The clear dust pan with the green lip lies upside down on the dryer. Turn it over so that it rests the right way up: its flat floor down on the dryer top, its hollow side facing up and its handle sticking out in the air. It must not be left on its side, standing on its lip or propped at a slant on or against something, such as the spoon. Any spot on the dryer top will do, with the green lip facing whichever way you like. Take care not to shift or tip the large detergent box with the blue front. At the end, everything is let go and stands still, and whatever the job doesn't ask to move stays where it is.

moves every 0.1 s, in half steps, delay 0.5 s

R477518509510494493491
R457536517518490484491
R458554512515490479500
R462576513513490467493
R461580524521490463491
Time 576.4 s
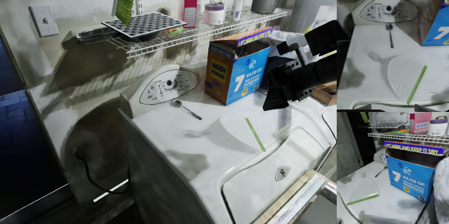C536 R577584376459568561583500556074

R470574519517492464500
R473586520517492458494
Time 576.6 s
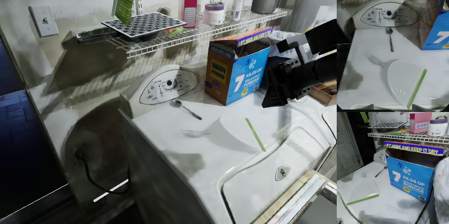C536 R572583379456562565582497558064

R467592528521492457492
R474582520514492461500
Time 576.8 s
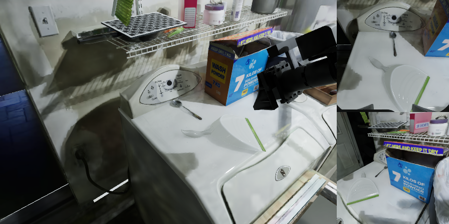C536 R568586379456561567580491560057

R478592519514492454495
R474590524520492453493
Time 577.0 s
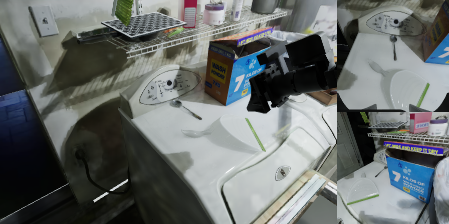C536 R564589380457558569577483562059

R465598524524490447495
R471610523522490440500
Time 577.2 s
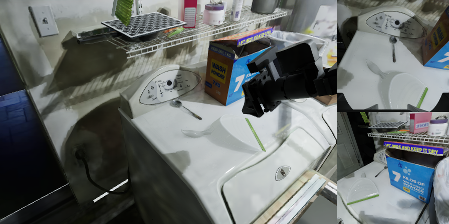C536 R560592383458554573574474562049

R480608524523492435494
R486602523525492435500
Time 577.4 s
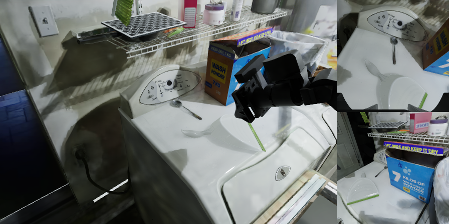C536 R557596384461554575571466562045

R490596522525494435500
R495598518522494433500
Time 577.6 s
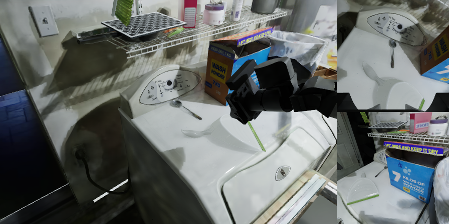C536 R552599387462550578566456560043

R499596517522494431500
R504594513520496432500
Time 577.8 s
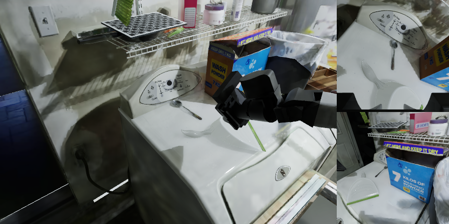C536 R549606389466548581559444558039

R510578505513496444500
R513574502510498447500
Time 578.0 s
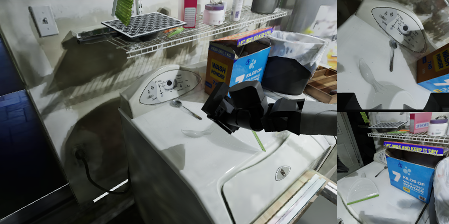C536 R546610392469545584551433554036

R513566502509498452500
R511570501509498452500
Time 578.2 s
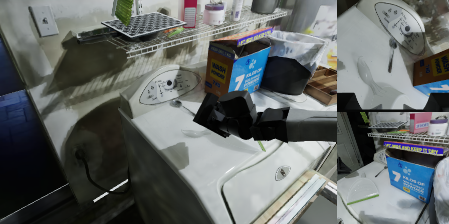C536 R544615394473542587542424550036

R512568497504498457500
R513566494501498460500
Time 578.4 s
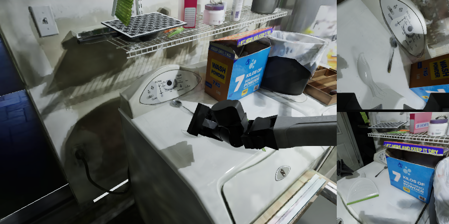C536 R543619395477540589532417546036

R511558495502498464500
R512560497502498464500
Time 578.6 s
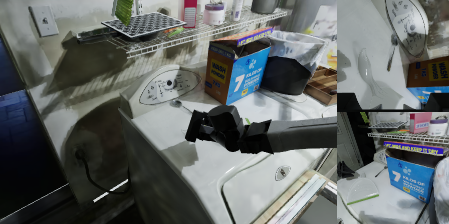C536 R543620397479537590527413542036

R511564495502498462500
R513566494502498462500
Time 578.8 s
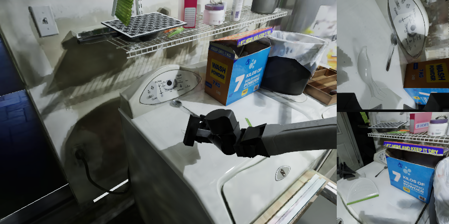C536 R543623398482536591520410539036

R512562492500498465500
R512556490498498470500
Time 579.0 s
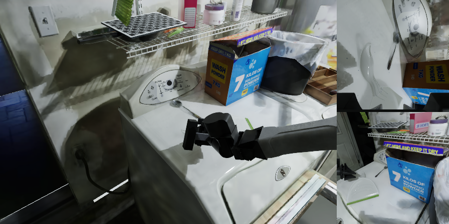C536 R543623398483535592516409537036

R509550489495500476500
R507546488494500481500
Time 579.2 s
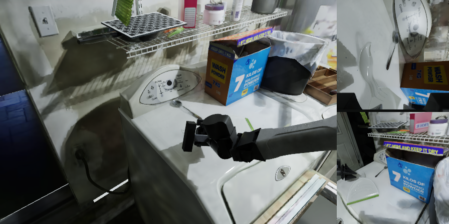C536 R544625399484534593512407536036

R507546488495500483500
R507546488495498483500
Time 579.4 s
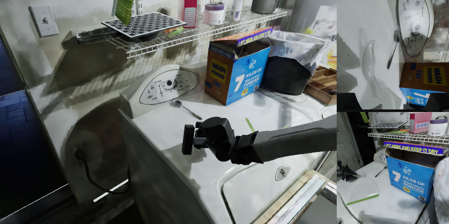C536 R544626400486533593507406534036

R505546488495498483500
R505540488494498487500
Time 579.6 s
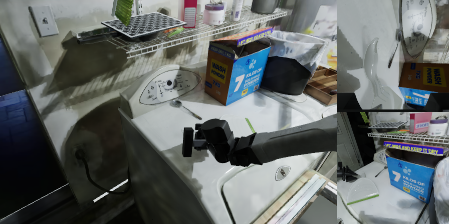C536 R544627400487533594504406533036

R504524493498500492500
R503508497
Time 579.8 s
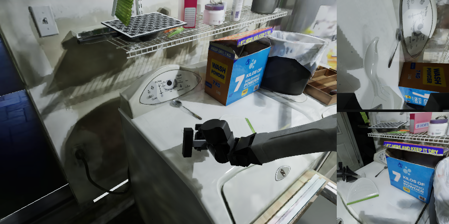C536 R544627400487533594504406533036

hold
hold
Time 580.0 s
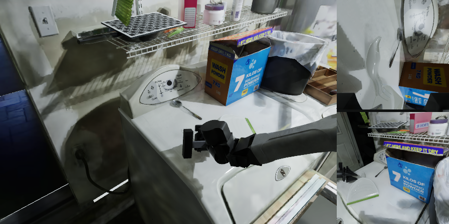C536 R545630399488534593501406534036

hold
R499506504
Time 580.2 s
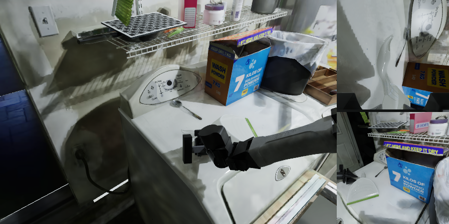C536 R545632398488536593498407536036

R498512509
R500516515
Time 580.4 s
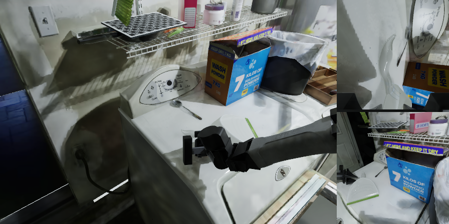C536 R545632398489535593497406535036

R501518518498498499500
R500514523
R497512526
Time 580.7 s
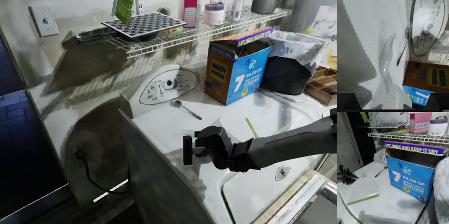C536 R545633398489535593498406535036

R498510536
R495504541
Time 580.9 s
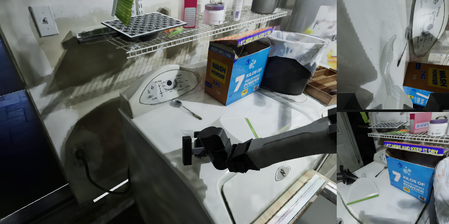C536 R544634399489535593497406535036

R496506538
R496506538
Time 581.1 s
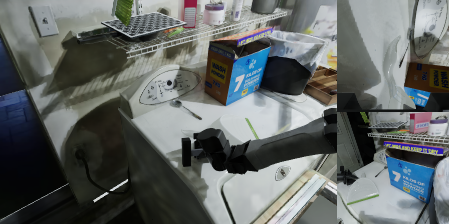C536 R544635399489535593496406535036

R496504538
R496504538
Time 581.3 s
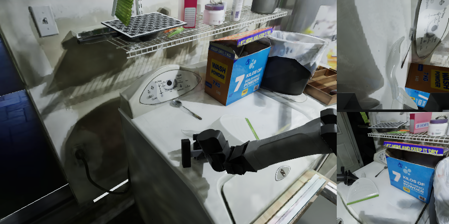C536 R544636400489535593495406535036

R497504534
R495504535
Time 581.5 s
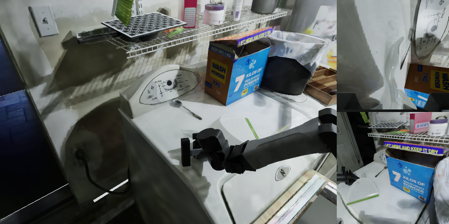C536 R544636402489535593495406535035

R496504537
R496504537
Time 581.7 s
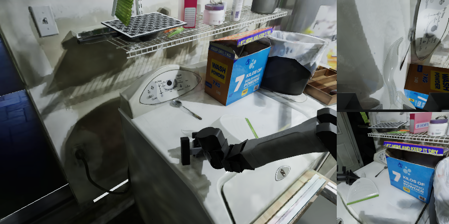C536 R544636403489535593495406534035

R498504530
R499504525
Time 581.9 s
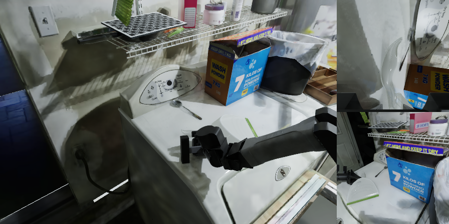C536 R544636404489535593495406535035

R498504521
R498504521
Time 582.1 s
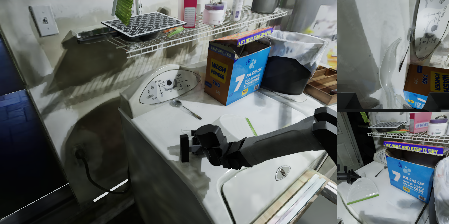C536 R543636405489535593495406534035

R500504521
R500504521
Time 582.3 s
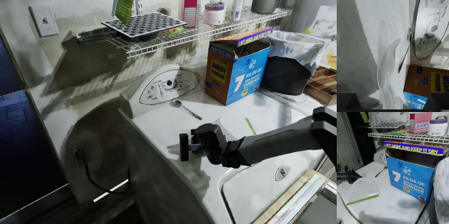C536 R543636407489535593495406535035

R501504516
R498504509
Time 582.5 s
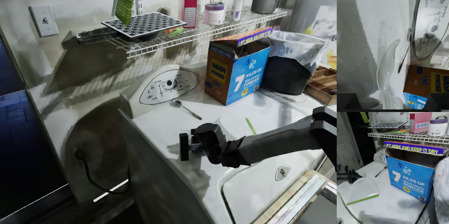C536 R543636407489535593495406535035

R499504502
hold
hold
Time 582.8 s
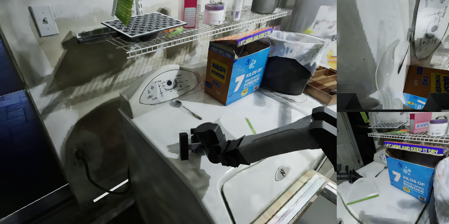C536 R543636408488535593496406535035

R500502500501500502464
R500502500501500502464
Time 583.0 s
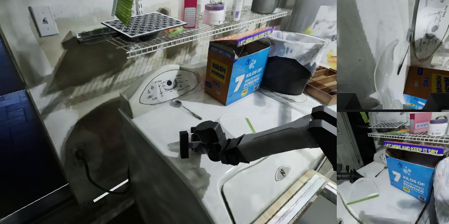C536 R543636409488535593496407535035

R499494498501500502479
R499490496502500506484
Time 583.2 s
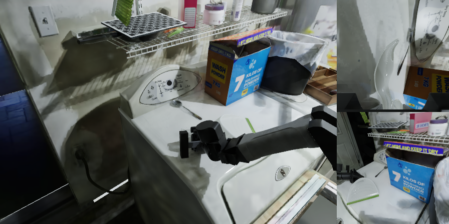C536 R543636409488536593496407535035

R499490496502502506485
R499490496502502506485
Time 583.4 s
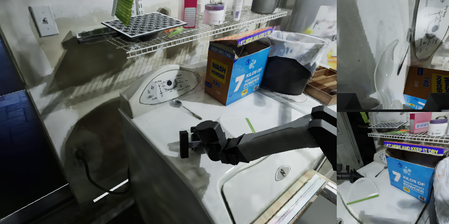C536 R543638409487536592496407536021

R505446496515502510490
R513402496531502514490
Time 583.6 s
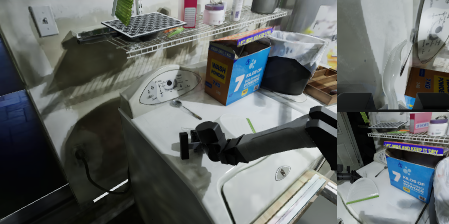C536 R543638410488537592493407536016

R521366494536502517490
R527348492535504513488
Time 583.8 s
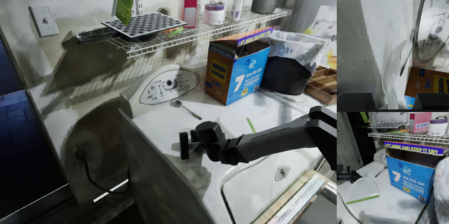C536 R543638410488537592493407536016

R526338497528504517490
R527338499523502521492
R522340504516498529493
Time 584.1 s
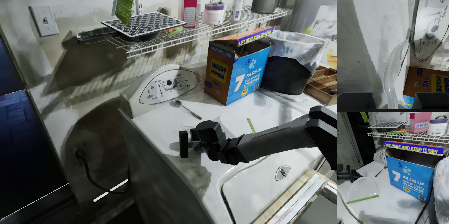C536 R543631411485527595502404527011

R513332511515494539494
R505332511514490548494
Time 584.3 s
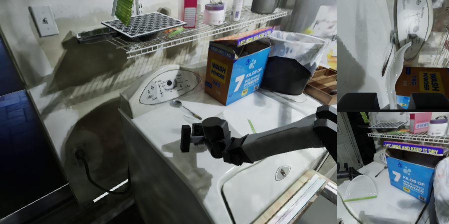C536 R543623411484519597507402521008

R500338508511486553494
R498354507505482553494
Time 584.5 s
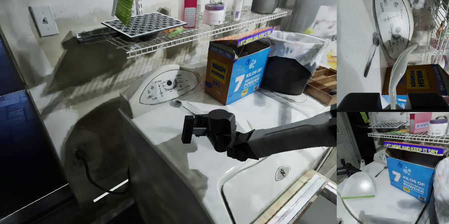C536 R545613410484514598513402516006

R496364507500482552494
R497392503503486539494
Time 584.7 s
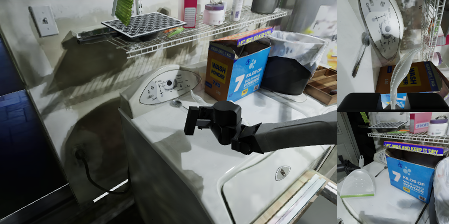C536 R546605412483512598520403515006

R499416496507490525494
R503438489510494512494
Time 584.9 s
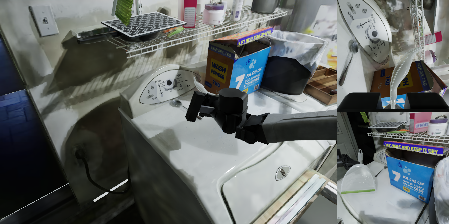C536 R546595413479508597533407515006

R507448490509498504494
R512448490511500501494
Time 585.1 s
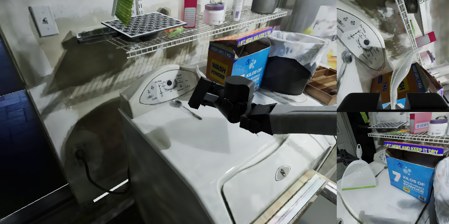C536 R545587415474508596546413520006

R512448490510500499494
R512450490510500499494
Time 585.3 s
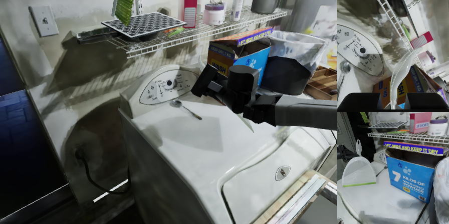C536 R544585416472506596551417521006

R509458493508500500494
R505474496506500498494
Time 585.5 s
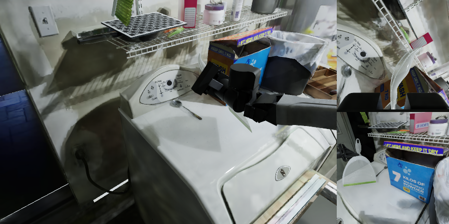C536 R544585415471507595552417522006

R500492500
R498504501
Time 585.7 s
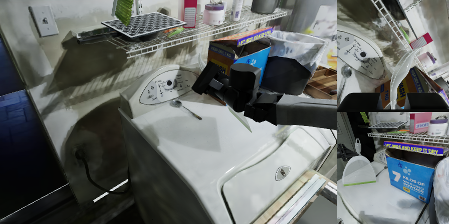C536 R544584415471506595553418521006

R498506501
R498508501
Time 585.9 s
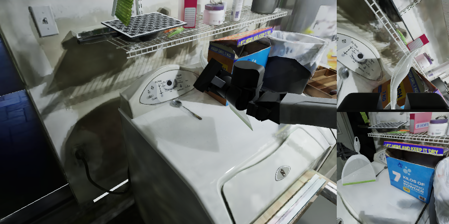C536 R545579414471503596553418519006

R498508501
R498508501
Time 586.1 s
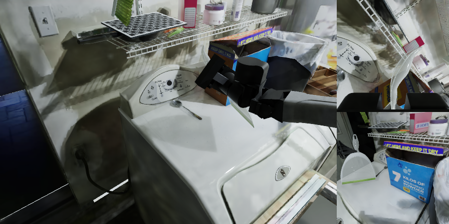C536 R545577414471502596553417518006

R499508502
R499508502
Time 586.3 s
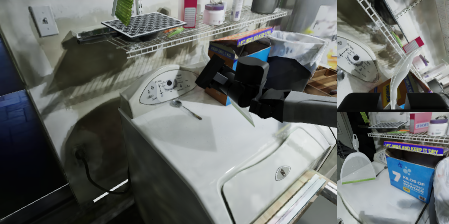C536 R545577414471502596553417518006

R498508501
R498508501
R499508502485500544494
R499508502470500590494
R498504501460500628494
R500490500456500650494
R498476494455500663494
R497470490455500669494
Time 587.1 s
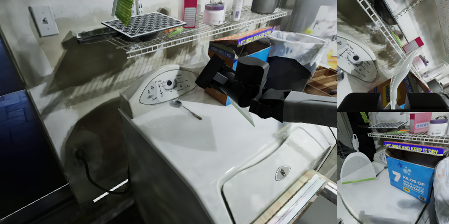C536 R545577414471502596555419518006

R495496491464494637494
R496530495473486601494
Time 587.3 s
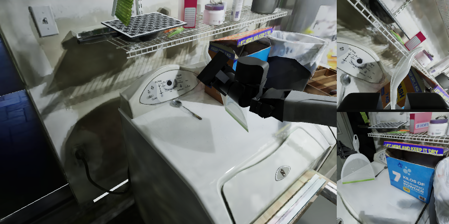C536 R545581415471505596573437525006

R496568499477482573494
R498586501479480556494
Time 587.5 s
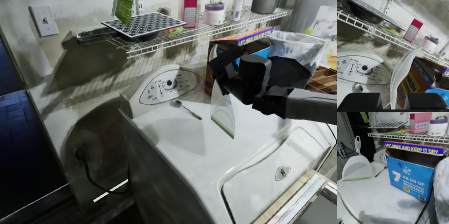C536 R546581416472504596591471528006

R499590498481478551494
R499590498483476549494
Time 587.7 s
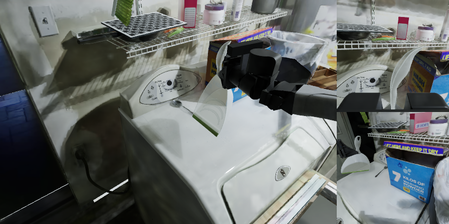C536 R547577416471498596594517529006

R499602498482476545494
R496616499479476541494
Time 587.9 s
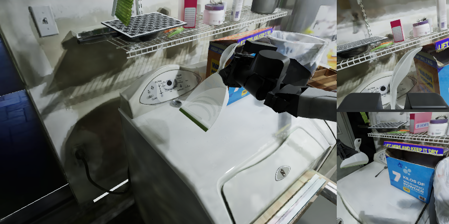C536 R547580417470496595590531530006

R490616501477480529494
R489628499474482524494
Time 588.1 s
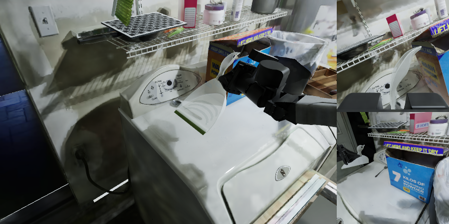C536 R548586417467494594584543533006

R493624498476482526494
R500618500478484525494
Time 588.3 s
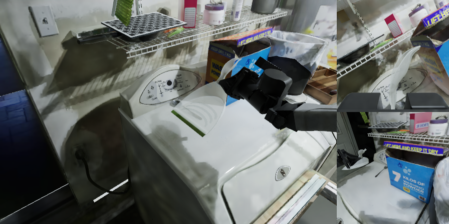C536 R549588418463488592576553537006

R500620500477486521494
R499612498480488516494
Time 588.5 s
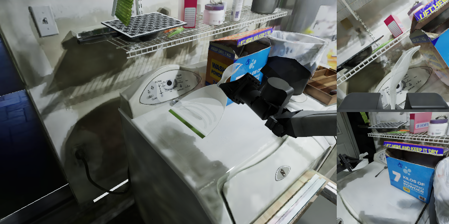C536 R550595418460486591569561539006

R498596494481488512494
R501584496482490509494
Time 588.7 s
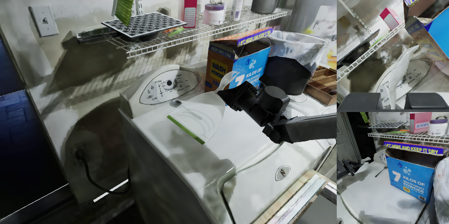C536 R549601418458484589563566541006

R501572496484492509494
R503566495485494506494
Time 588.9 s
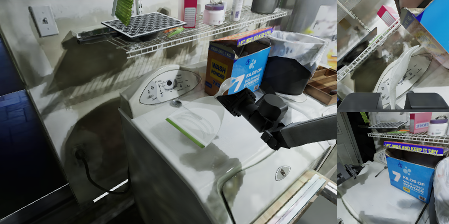C536 R549608419456484589558570541006

R503560495485496504494
R505558495486498502494
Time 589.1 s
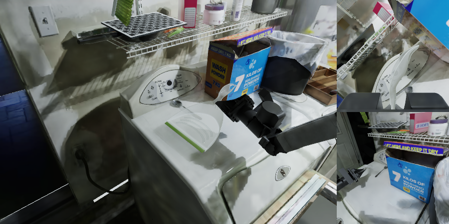C536 R549613419455484588554573541006

R505556496488498501494
R505558496488498501494
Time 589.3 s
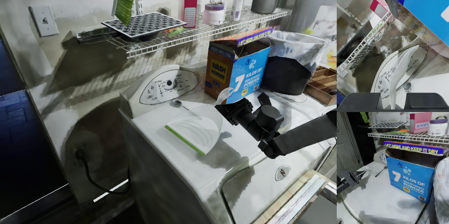C536 R549616419454483587552575542006

R505562496485498500494
R505562496485498500494
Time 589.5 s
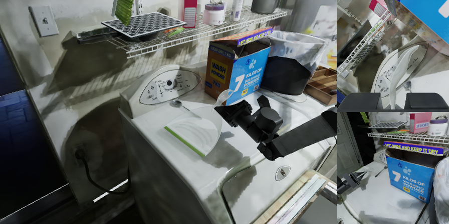C536 R549618419453484587551575541006

R505552496487498499494
R507546496487500499494
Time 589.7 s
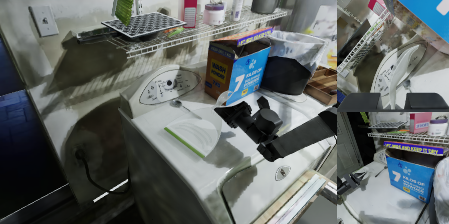C536 R549618419453483587550576542006

R507542494488500501494
R507542496488500501494
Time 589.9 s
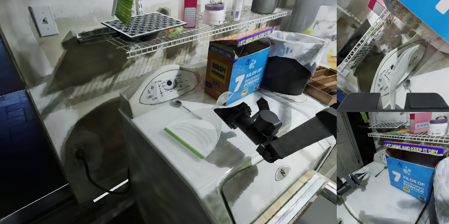C536 R549620419453484587550576542006

R507542496488500501494
R507542496487500499494
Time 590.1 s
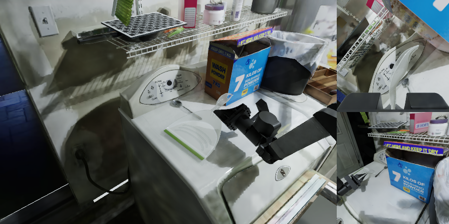C536 R548621419453484587550576541006

R505536496489500499494
R504520499494500500494
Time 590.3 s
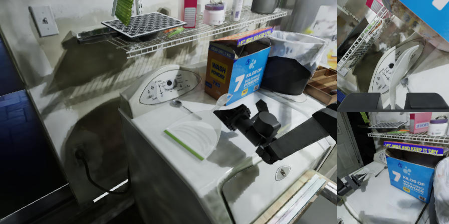C536 R549621419453484587550576541006

R502508499
R500504500
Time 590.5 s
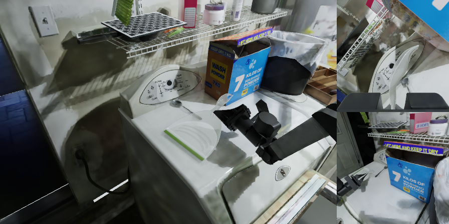C536 R549622419453484587550576541006

hold
hold
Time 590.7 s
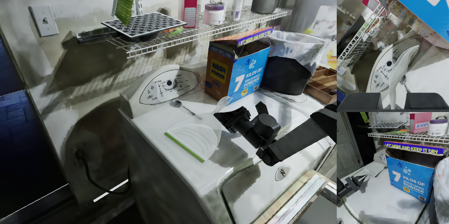C536 R549625418453487587550577539006

hold
hold
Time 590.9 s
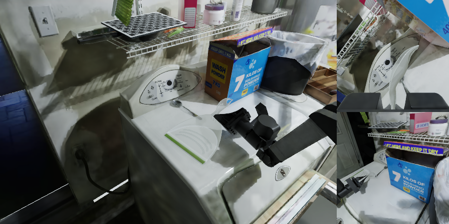C536 R549626418453488587550578538006

hold
R500500500500500500525
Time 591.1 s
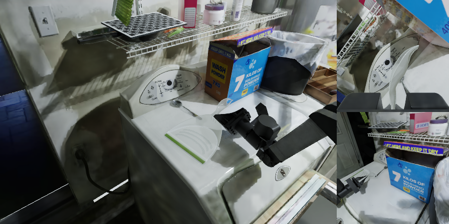C536 R549626418453488587550578538006

R500500500500500500525
R500500500500500500521
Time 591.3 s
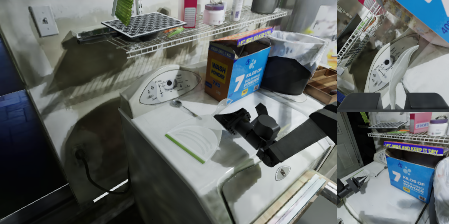C536 R549626418453488587550578537006

hold
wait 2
R514498475
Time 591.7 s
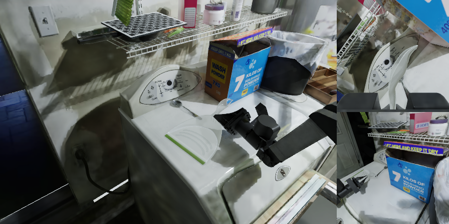C536 R549626418453488587550578537030

R527494451
R536462431
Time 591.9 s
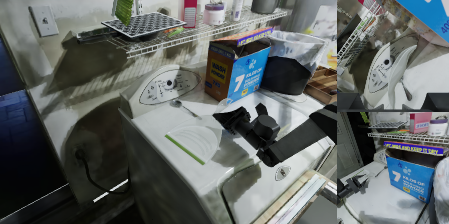C536 R549626418453488587550578537031

R538416429507500502500
R528386446510500505500
R516372462512500507500
R509408479510500505500
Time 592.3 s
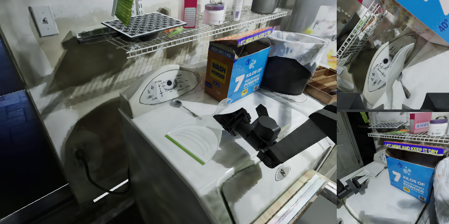C536 R551630415453491588551578535030

R505444488507500504500
R500472494
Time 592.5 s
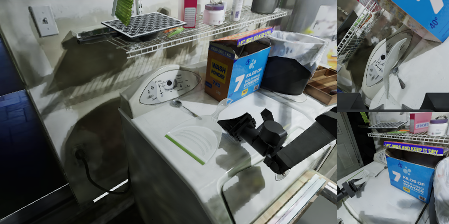C536 R555628409453494588552579533030

R498478494
R498472494507500502500
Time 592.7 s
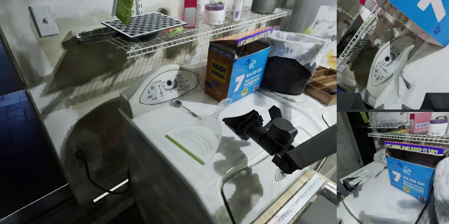C536 R557619406453492588551579535030

R499472496507500502500
R501474496507500502500
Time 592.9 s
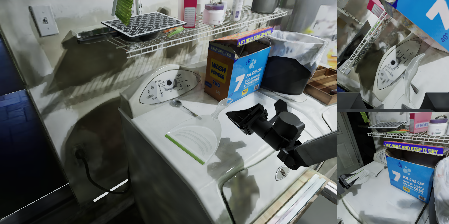C536 R557614405453490588551578536030

R501480498
R500488500
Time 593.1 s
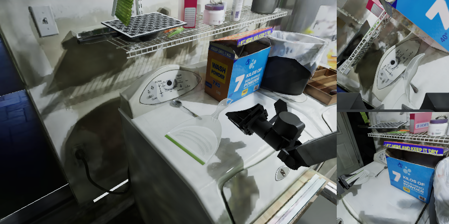C536 R557615405453491588551578535030

R500494500
hold
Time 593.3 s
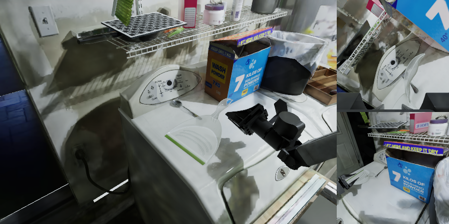C536 R557614405453491588551578536030

hold
hold
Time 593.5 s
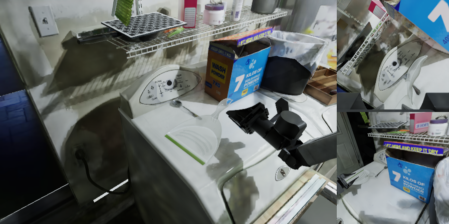C536 R557612405453489587550578537030

hold
hold
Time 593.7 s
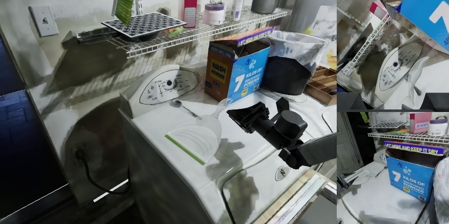C536 R557612404453489587550578537030

hold
hold
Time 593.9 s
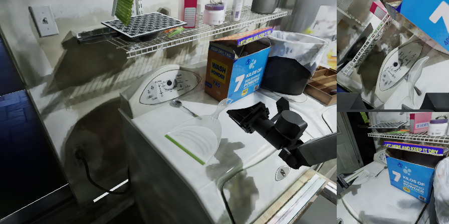C536 R557612404453489587550578537030

hold
hold
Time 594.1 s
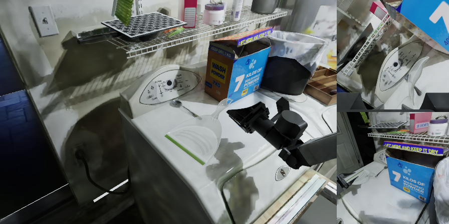C536 R557612404453489587550578537030

hold
hold
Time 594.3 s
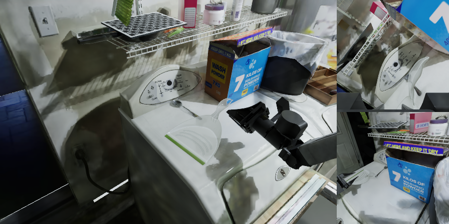C536 R558612404453489587550578537030

hold
hold
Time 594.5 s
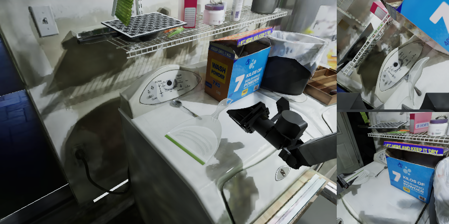C536 R558612404453489587550578537030

done
